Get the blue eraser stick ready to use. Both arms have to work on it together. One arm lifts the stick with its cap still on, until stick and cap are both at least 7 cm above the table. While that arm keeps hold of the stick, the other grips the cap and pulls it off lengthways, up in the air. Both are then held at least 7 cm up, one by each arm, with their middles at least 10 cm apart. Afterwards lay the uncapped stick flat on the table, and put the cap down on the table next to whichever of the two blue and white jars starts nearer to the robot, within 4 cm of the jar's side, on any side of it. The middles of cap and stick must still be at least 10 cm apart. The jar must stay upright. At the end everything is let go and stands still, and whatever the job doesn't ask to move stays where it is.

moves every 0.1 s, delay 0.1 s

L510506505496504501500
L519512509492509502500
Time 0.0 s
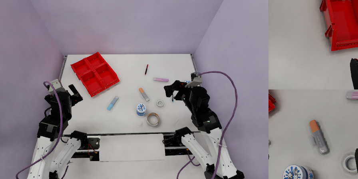C560 R554668354476530592592538511086 L413675343464537586590487543086

L535523517485516503493
L544531522480520504493
L552534525477524504490
L555533525476526504495
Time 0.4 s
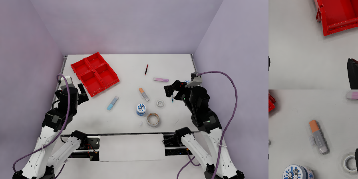C560 R554668354476530592592538511086 L423683349476550583595497530079

L556529524478527503492
L557524524480528502495
L557523524481529501492
L558522526481530501495
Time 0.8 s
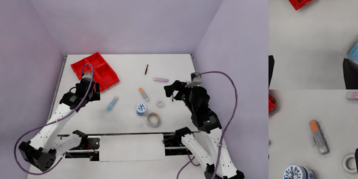C560 R554668354476531592592538511086 L438698356490574567600508506070

L558522527482530500493
L559524528481531499495
L557528526481531499495
L555531525480531499500
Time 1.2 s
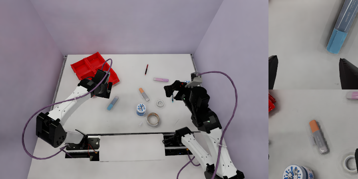C560 R554668354476531592592538511086 L453710363503589546597508478063

L547529519484527499500
L539527513488522499500
L526520506494515498500
L519514505498510497500
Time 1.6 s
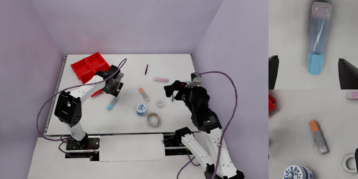C560 R554668354476531592592538511086 L465724369509596527590503457061

L514506507502506497500
L511503507503504497500
L509502505502503497500
L506501502501503498500
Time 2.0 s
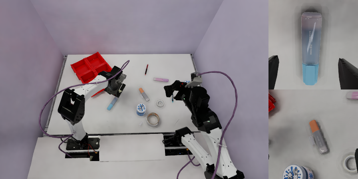C560 R554668354476531592592538511086 L468727371512596526588502453061

L505501501500503499500
L504501500500503499500
L504501499500503499500
L504500500500503499500
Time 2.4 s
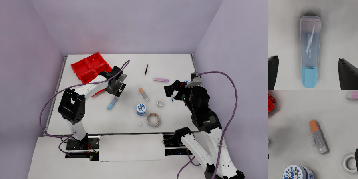C560 R554668354476531592592538511086 L468727371512596526588502453061

L504500499500503499500
L504500499500503499500
L503500499500503499500
L503500499500503499500
L504500499500503499500
L503500499500503499500
L504500499500503499500
L503505499500503499500
L502511498500503499500
L501519498500503499500
L500525497500503499500
L502525500500504499500
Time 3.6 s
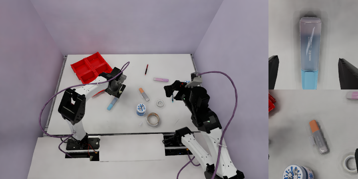C560 R554668354476531592592538511086 L468730370512596526588502453061

L503523502501504498500
L505520504502503498500
L504519503502503498500
L505516503502503498500
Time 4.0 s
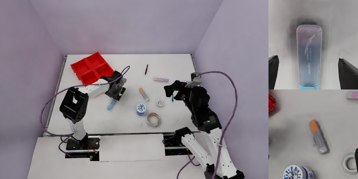C560 R554668354476531592592538511086 L468738370512596525588502452061

L504514503501502498500
L504512503501502498500
L503510503501502498500
L503510501501503499474
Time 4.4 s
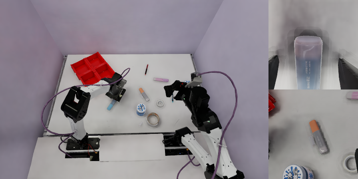C560 R554668354476531592592538511086 L468742370512596526588502452061

L503510500500503499474
L502509500500502500460
L499509500500502501462
L498509499499502501469
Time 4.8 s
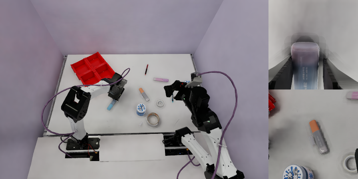C560 R554668354476531592592538511086 L469742371515595527587500451028

L498509498499502501475
L498509498499502501475
L498509498499502501475
L498506498
L498502498
R489506497499501498500 L499500497
R478512493498501496500 L499499498
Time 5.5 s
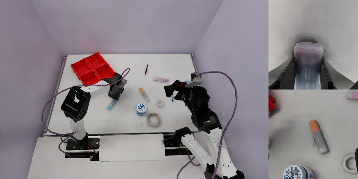C560 R554668354476531592592538511086 L469742371515595527587500451025

R460522488496503493493 L499494497
R456530488495509490493 L498489498
R457535491495515488490 L499478498499498502490
R461536495496520488494 L500467498499494502490
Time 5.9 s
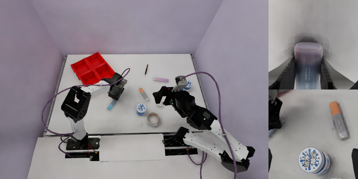C560 R535674347466537586592532522079 L469742371515595526587500451025

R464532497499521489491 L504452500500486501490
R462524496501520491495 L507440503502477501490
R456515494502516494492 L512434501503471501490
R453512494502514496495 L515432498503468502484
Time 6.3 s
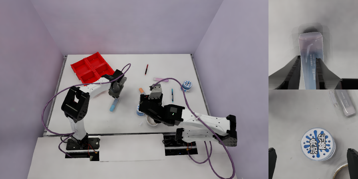C560 R517692343483551584598514512070 L471734371510596525592501462008

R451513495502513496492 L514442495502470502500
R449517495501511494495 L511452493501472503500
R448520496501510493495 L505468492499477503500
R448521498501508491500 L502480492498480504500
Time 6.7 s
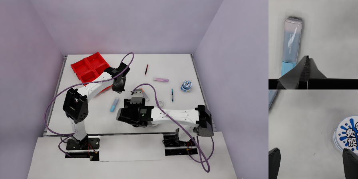C560 R498701339493556583600506504061 L478717372504595531599500485000

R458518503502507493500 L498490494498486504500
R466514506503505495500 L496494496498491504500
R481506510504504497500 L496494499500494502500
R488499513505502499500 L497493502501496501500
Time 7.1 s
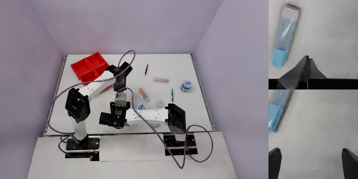C560 R482712339502558581600498499060 L479715370499596528600502497000

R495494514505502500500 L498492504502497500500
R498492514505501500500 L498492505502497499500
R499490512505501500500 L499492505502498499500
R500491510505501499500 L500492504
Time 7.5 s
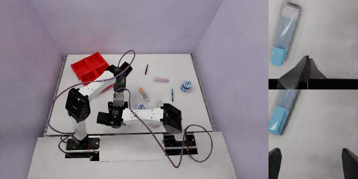C560 R480714341502558581600499498060 L479715370499596528600502498000

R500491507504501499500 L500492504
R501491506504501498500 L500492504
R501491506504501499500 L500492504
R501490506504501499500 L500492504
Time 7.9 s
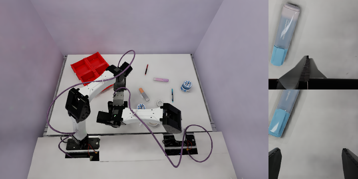C560 R479714341502558581600499498060 L479715370499596528600502499000

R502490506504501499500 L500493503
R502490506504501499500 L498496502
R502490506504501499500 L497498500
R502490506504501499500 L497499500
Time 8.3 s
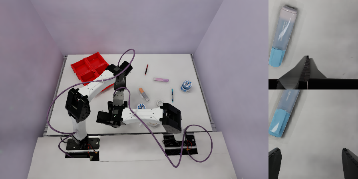C560 R479714341502558581600499498060 L480714371500596530600501499000

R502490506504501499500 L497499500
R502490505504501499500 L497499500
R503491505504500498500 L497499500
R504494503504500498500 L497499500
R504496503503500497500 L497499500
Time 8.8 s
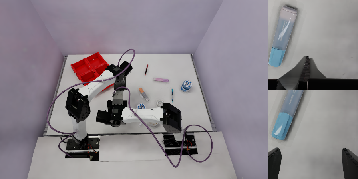C560 R479713342502557582600500498060 L480714371500596530600501499000

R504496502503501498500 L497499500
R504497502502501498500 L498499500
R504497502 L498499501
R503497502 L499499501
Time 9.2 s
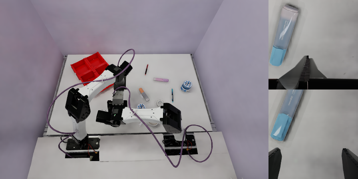C560 R479712342502557582600499498060 L479714370499596529600501499000

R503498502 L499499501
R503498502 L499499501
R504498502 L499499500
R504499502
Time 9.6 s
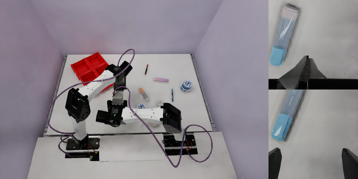C560 R479712342502557582600499498060 L479714370499596529600501500000

R504498502
R504499502
R504498502
R504498502
R504498502 L492502499501503500540
R504498502 L484505497501507500540
R504498502 L479516496501513500540
R503499502 L478525494501518500525
R502499501 L487533496501522498520
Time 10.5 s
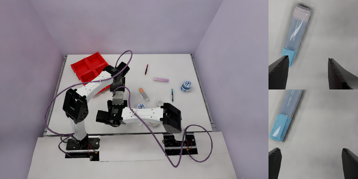C560 R479712343503556583600498498060 L474716370498596529600503497045

L496538499501524497511
L503540501501525496500
L506541503502526495500
L508536503502520495500
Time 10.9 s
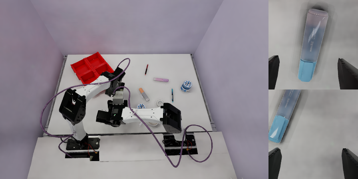C560 R480712343504556583600497497060 L469727368501596527598505480060

L508534503502515495500
L508529503502510496500
L507530502500507497500
L506529499499506498500
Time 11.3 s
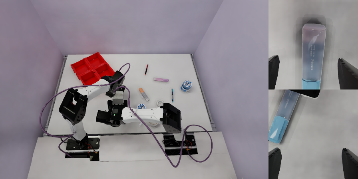C560 R480712343504555583600497497060 L469734369506595530595503470060

L505528498498505498500
L503526496498505498500
L503524495498505498500
L503523495497504498500
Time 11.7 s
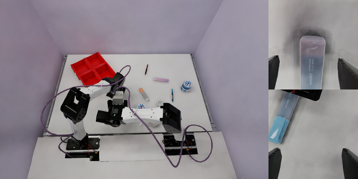C560 R480712343504555583600498497060 L470739370507595531595503469060

L503522495497504499500
L503520495497504499500
L502517494497504499500
L502515492497504499500
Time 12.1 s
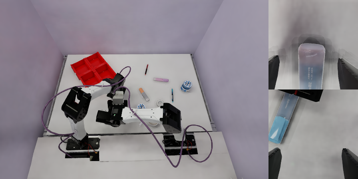C560 R480712343504555583600498497060 L470741371507595531595503469060

L501515492496504499500
L501515492496504499500
L501514491496504499500
L501514492496504499500
L501514492496504499500
L501514492496504499500
L501514492496504499500
L501514492497504499500
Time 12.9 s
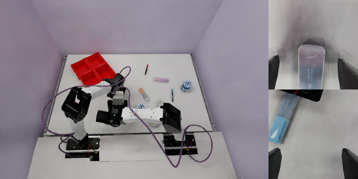C560 R480712343504555583600498497060 L470741371507595531595503469060

L500513492497504500500
L500510494498503500500
L500510494498502500500
L500510493498502500500
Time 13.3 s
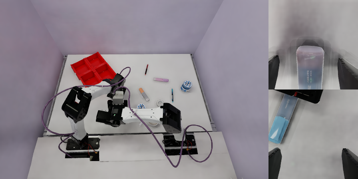C560 R480712343504555583600498497060 L470742371509595530595502467060

L500510493
L500510493
L500510493
L500510493
L500510493
L500510493
L500510493
L499510491498501501489
L498510489498501501489
L498510488498502501478
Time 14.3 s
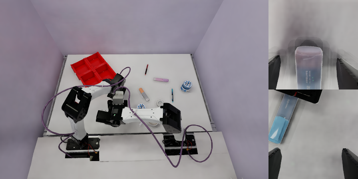C560 R480712343504555583600498497060 L471742370510595530594500467054

L496510487498501502484
L496510487497501502460
L496510487496501502462
L496510486496501503472
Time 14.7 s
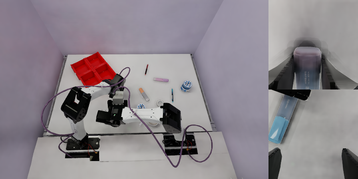C560 R480712343504555583600498497060 L471742371511594532594500467026

L496510487496501503475
L496510487496501503475
L496510487496501503475
L496506487496501503490
L496503487496501503490
L496503487496501503490
L496503487496501503490
L496503487496501503490
L496503487496501503490
L495503487496501503490
L494503489496500502490
L495503490497500502490
L495503490497500502490
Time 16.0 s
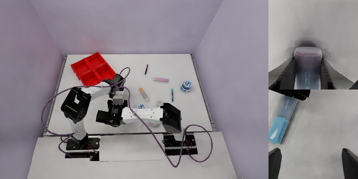C560 R480712343504555583600498497060 L471742370511594531594500467025

L496503491497500502490
L496503491497500502490
L496503491497500502490
L496503491497500502490
L496503491497500502490
L496503492497500502490
L497502492
L497502494
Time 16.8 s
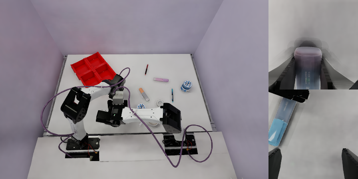C560 R480712343504555583600498497060 L470742369510595530594500467025

L498502495
L499502496
L499502497
L499502497
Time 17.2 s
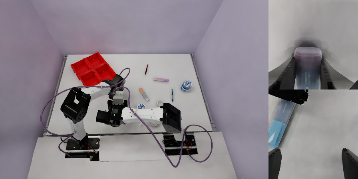C560 R480712343504555583600498497060 L470742369510595530594501466025

L499502497
L499502497
L499502497
L499502497
L499502497
L499502498
L499502498
L499502498
L500502498
L500497498
L500492499
L503482501499497500490
L507472505500493500490
L516458514502485500490
L527445526506478499490
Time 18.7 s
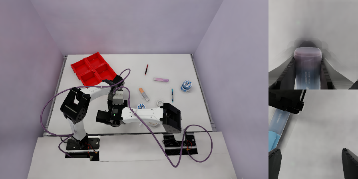C560 R480712343504555583600498497060 L467741363504598522595503468025

L532438535509473498490
L529441533508470499490
L519452524506476500490
L512458518505483500490
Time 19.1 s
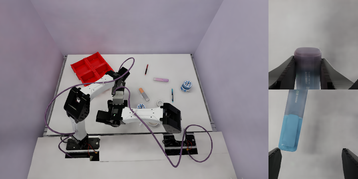C560 R480712343504555583600498497060 L476725369499597525599504488025

L507466515505490499490
L506470515506494498490
L508477518507496497490
L509483520508497496490
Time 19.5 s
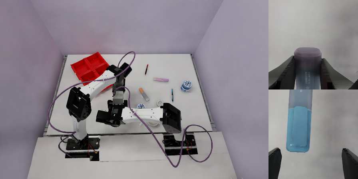C560 R480712343504555583600498497060 L476717368494597523600507497025

L511486523509497494490
L512487525510497493490
L513487526510497493490
L514487525510498493490
L514487525510498493490
L514487525510498493490
L514487525510498493490
L514487525510498493490
L514487524510498493490
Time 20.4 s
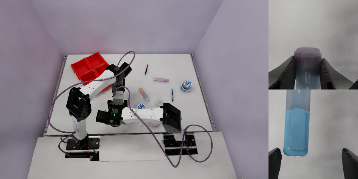C560 R480712343504555583600498497060 L475716367493597522600507498024

L514488523510499493490
L511491520508499495490
L507494515506499496490
L506494514505499497490
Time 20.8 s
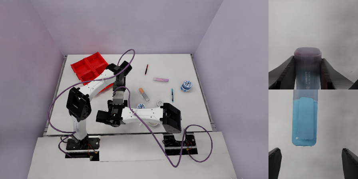C560 R480712343504555583600498497060 L477715370496597526600504499025

L506494514505499497490
L506494514505499497490
L506495513505499497490
L505496512505499497490
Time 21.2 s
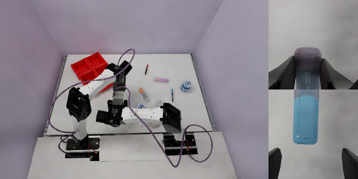C560 R480712343504555583600498497060 L478714370497596526600504499025

L505496512505499497490
L505496512505499497490
L505496512504499497490
L505496512504499497490
L504496511504499498490
L504497511504499498490
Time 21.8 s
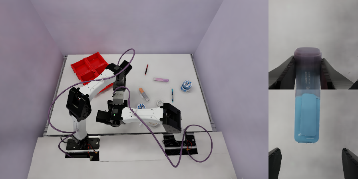C560 R480712343504555583600498497060 L478714371497596527600503499025

L504496510504499498490
L504496511504499498490
L504497510504499498490
L504497510504499498490
L504496510504499498490
L503497510503499498490
L503497509503499498490
L503497509503499498490
L503497509503499498490
L503497509503499498490
L503497509503499498490
L503497509503499499490
L502497507
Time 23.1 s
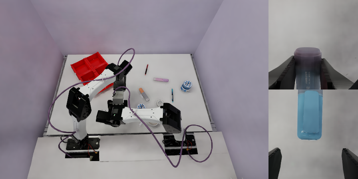C560 R480712343504555583600498497060 L479714372498596528600502499025

L500499505
L499500502
L499500502
L499500502
L498500502
L498500502
R500501506 L498500502
R500501512 L498500502
R500502520 L498500502
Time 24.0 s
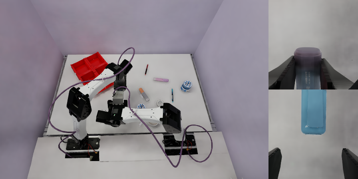C560 R480712343504555583600497497060 L479713373499596529600501500025

R500503525500501501500 L499500502
R499505522
R499506516
R498507509
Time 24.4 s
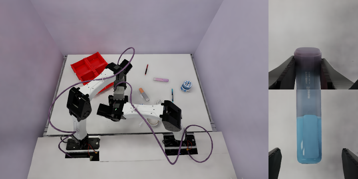C560 R481711351506554584600498494060 L479713373498595530600502500025

R499508505
R499508501499498500480
R499508499498498500480
R499508497498498500486
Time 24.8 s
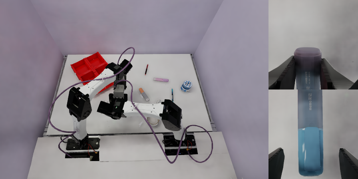C560 R480711353505554584600498495047 L479713373498595530600502500025

R499507498
R499507497
R500507497
R500507497498499500460
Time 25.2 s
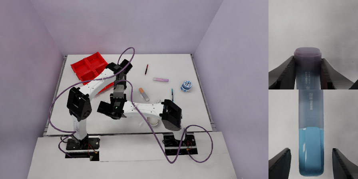C560 R480711353505554584600498495040 L479713373498595530600502500025

R500507498498499500460
R500507498498499500473
R500507498498499500476
R500507497498499501476
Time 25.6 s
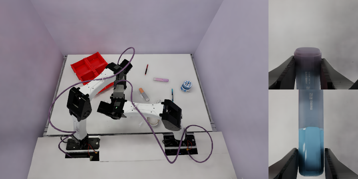C560 R480711353505554584600498495025 L479713373498595530600502500025

R500507497498499501476
R500507492
R500506487
R501506480
R501506473
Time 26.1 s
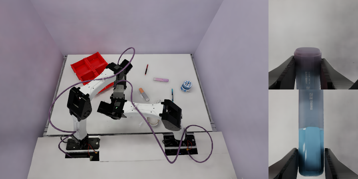C560 R480711353505553584600498495025 L479714373498595530600503500025

R501506465
R502505460 L502498503
R502505456 L501498508503499498490
R501505452497498498490 L500497513506499498490
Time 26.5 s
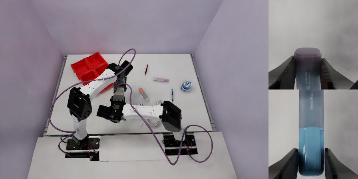C560 R480711349505553585600501494025 L479714369497597524600503498025

R501505448497498497490 L499497519508498498490
R501505445496497497490 L499496525511497498490
R511506451496496497490 L499496531513497498490
R521507457495495497490 L500496537516496498490
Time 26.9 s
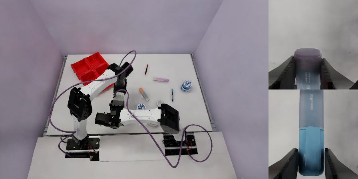C560 R479711343506549587600502492025 L479714363498599514600503496025

R539510468495493496490 L500496543519496498490
R555511477495492496490 L498496545519495499490
R558513482494491495490 L492496546520495502490
R554512495494493494490 L480497531513497507490
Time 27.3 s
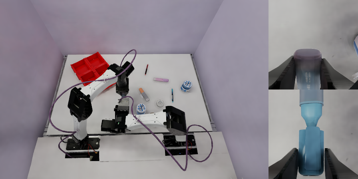C560 R488713337502546589600503496025 L485714368506597522600494499025

R536510504497495496490 L478500513506500509490
R518511506499497500490 L490500502502503505490
R506509502499497502490 L495500497500504504490
R501508500499497502490 L496500496499504503490
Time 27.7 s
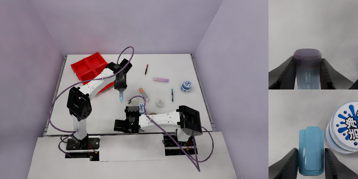C560 R501716338502548588600496499025 L480713374500595530600499503024

R499503499499498503490 L496500495499504503490
R499500498499499503490 L496500495499504503490
R499498498499499503490 L496501495499504503490
R501498498498499503490 L496500495499503503490
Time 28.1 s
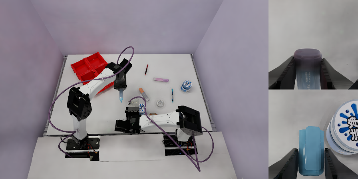C560 R501718338501548588600496501025 L480713375500595531600499503024

R501498499498499503490 L496500495499503503490
R501498498499499503490 L496501495499503503490
R501499498 L497501494499503502490
R502499498 L497501494499504502490
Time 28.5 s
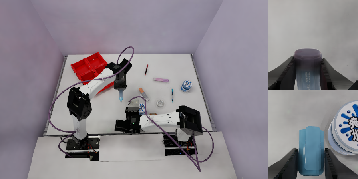C560 R501718338500548588600497501025 L480713375499595531600500503024

R502499498 L497501494499504502490
R502498498 L497501494498503502490
R502498498 L496501493498503503490
R502498498 L496501493498504503490
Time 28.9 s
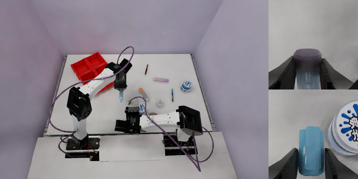C560 R501718338500548588600497501025 L480713375500595531600499503024

R502498498 L496501493498503503490
R503508499 L496509492498503503490
R503517501 L495518491497503503490
R503534501 L495533490496503503490
R501545500 L494547488495503503490
R498548500 L495554489495503502490
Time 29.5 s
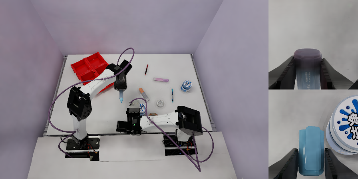C560 R502723338500548588600497502025 L480717375499595531600500503024

R497546500 L497556492496503501490
R495533500498500503490 L499551495497503501490
R494524500499500504490 L500547496497503501490
R495518500499500504490 L499538495497503501490
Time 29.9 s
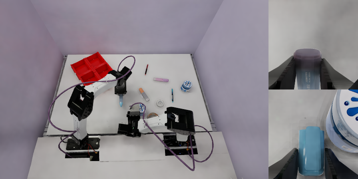C560 R503736338501548588600495502024 L479731374498596529600501503024

R498517499499500503490 L498531493497503501490
R500514499 L497524492497503501490
R500511499 L496521490496503501490
R501509499 L495519489495503502490
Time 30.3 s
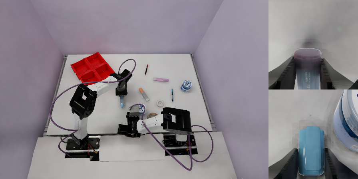C560 R501739339500548588600498502024 L480737375499595531600500503024

R502507499 L494518487495503502490
R503507498 L493517487494503503490
R504506498 L492515486494503503490
R504506498 L493514486494503503490
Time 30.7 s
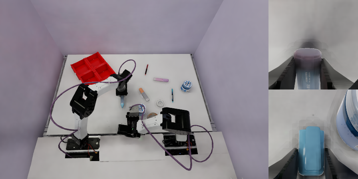C560 R501740339499548588600499502024 L480738376500595531600499503024

R504506499 L493513486494503503490
R504506499 L493513486494503503490
R504506499 L493513486494503503490
R504506498 L492513486494503503490
R504506498 L493513486494503503490
R503505499 L493512487495503503490
R504505499 L494511488495503502490
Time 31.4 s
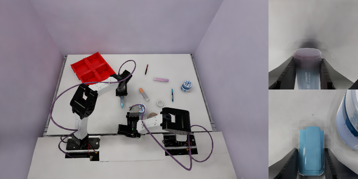C560 R501740339499548588600499502024 L480739375500595531600500503024

R504505498 L494510488495503502490
R504505498 L494510488495503502490
R504505499 L494510488495503502490
R504505499 L494510488495503502490
R504505499 L494510488495503502490
R503505498 L494510488495503502490
R504505498 L494509489496502503490
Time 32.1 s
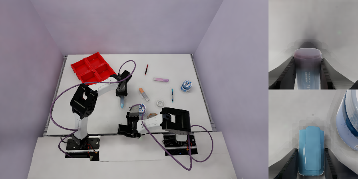C560 R501740339499548588600499502024 L480740374501596530600499502025

R504505499 L495505493497501503490
R504505499 L496502495498501502490
R503505498 L497502496
R503505498 L497502496
R503505499 L497502496
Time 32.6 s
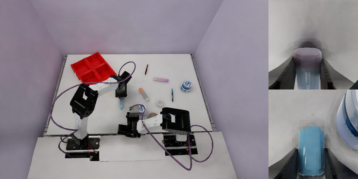C560 R501740339499547588600499502024 L479741373500596528600500500025

R504505499 L497502496
R503505498 L497501496
R504505498 L497502496
R504505498 L497501497
R504505498 L498501498
R504505498 L498501498
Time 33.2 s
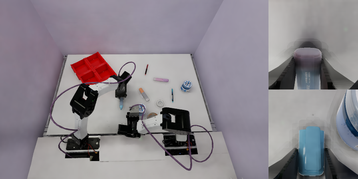C560 R501740339499547588600499502024 L479741373500596527600500500025

R504505498
R503505499
R503505499
R503505499
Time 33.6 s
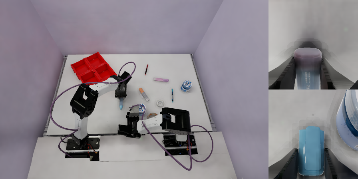C560 R501740339499547588600500502024 L479741372500596527600500500025

R503505499498500498514 L499500499500499501515
R503505499498500498511 L499500499500499501515
R503505499498500498510 L500499500500499501514
R502504498
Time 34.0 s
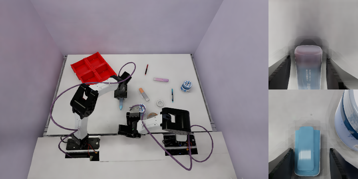C560 R501740339499547588600499502035 L478742372499597526600501500037

R502504498 L501498502
R502504498 L502497503
R501504498 L502497503
R502504498 L502497503
R502503498 L502497503
R501498498 L502491503
R502492498 L502486502
R501480497 L502474501
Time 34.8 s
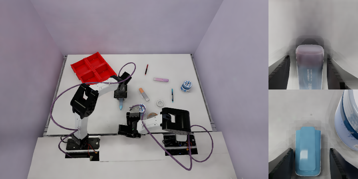C560 R501740339499547588600499501035 L478742371498597525600502500038

R501468495 L502461501
R499453491 L505447499504500498500
R495440490 L506436497505500497500
R493440488501500505500 L505436494506499497500
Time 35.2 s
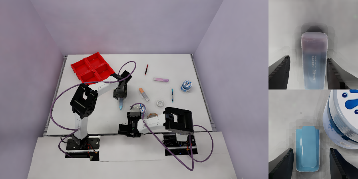C560 R504736338502549587600494501035 L477738370496598521600504500038

R496447486501499504500 L505438493506499497500
R500459487 L505450492505499497500
R500466489 L504460492504499497500
R498471492 L503468495504498497500
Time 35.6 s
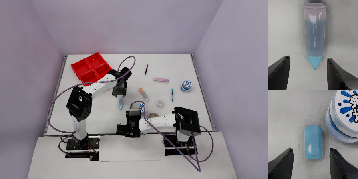C560 R503725334501550587600496501035 L477726367496597523600504499038

R496474494501500504500 L505471498505498497500
R495477496501500505500 L507472502506498496500
R494479497502500505500 L508473504507498495500
R492479497502499506500 L508475505507498495500
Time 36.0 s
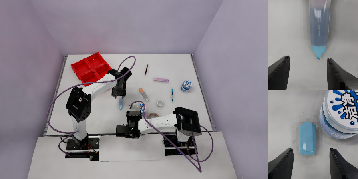C560 R504723333503550587600493501035 L476724365495598520600506499038

R491480498502499507500 L508476506507498495500
R490480498502499507500 L508476506507498495500
R490480498502499507500 L508476506507498495500
R490480498502499507500 L508476506508498495500
R490480498502499507500 L508476507508498495500
R490480498502499507500 L508476507508498495500
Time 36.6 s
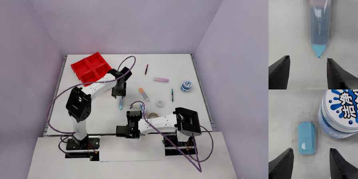C560 R504723333503550587600493500035 L476724365494598520600506499038

R491482499502499506500 L508476507508499495500
R495486500502500504500 L508476507508499495500
R499493501 L508476507508499495500
R501498502 L508476507508499495500
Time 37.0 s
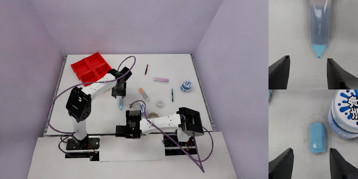C560 R501718332499550587600499501035 L476724365494598520600506499038

R501499502 L508476507508499495500
R500499502 L508477506507499495500
R500499502 L506484505505498496500
R500499502 L503494503502499498500
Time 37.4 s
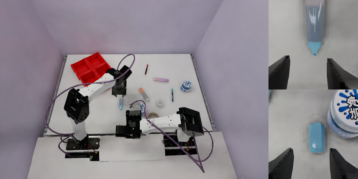C560 R502718332499550587600499501035 L478718366498597526600502499038

R500499502 L501502501
R500499502 L500504500
R500499502 L500504500
R500499502 L500504501
R500499502 L500505500
R500499502 L500504500
L500504501
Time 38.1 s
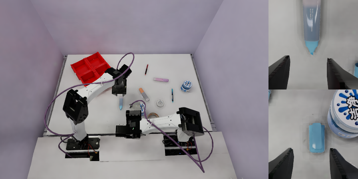C560 R502718332500550587600499501035 L478717366499596527600501500038

L500504500
L500504501
L500504501
L500504500
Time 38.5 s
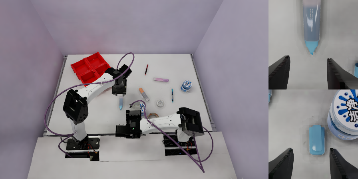C560 R502717333500548587600499501035 L478717366499596527600501500038

L500504500
L500504501
L500505500
L500504501
L500504500
L500504501
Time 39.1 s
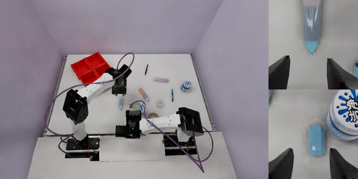C560 R502718333500548588600499501035 L478717366499596527600501500038

L500504501
L500504501
L500504500
L500504500
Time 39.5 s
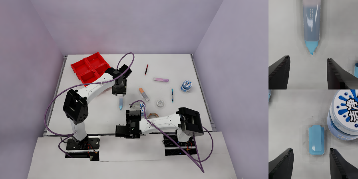C560 R502718333500548588600499501035 L478717366499596527600501500038

L500504500
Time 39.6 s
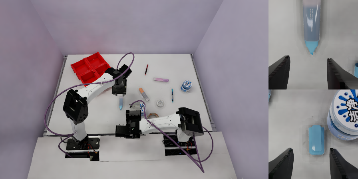C560 R502718333500548588600499501035 L478717366499596527600501500038

done
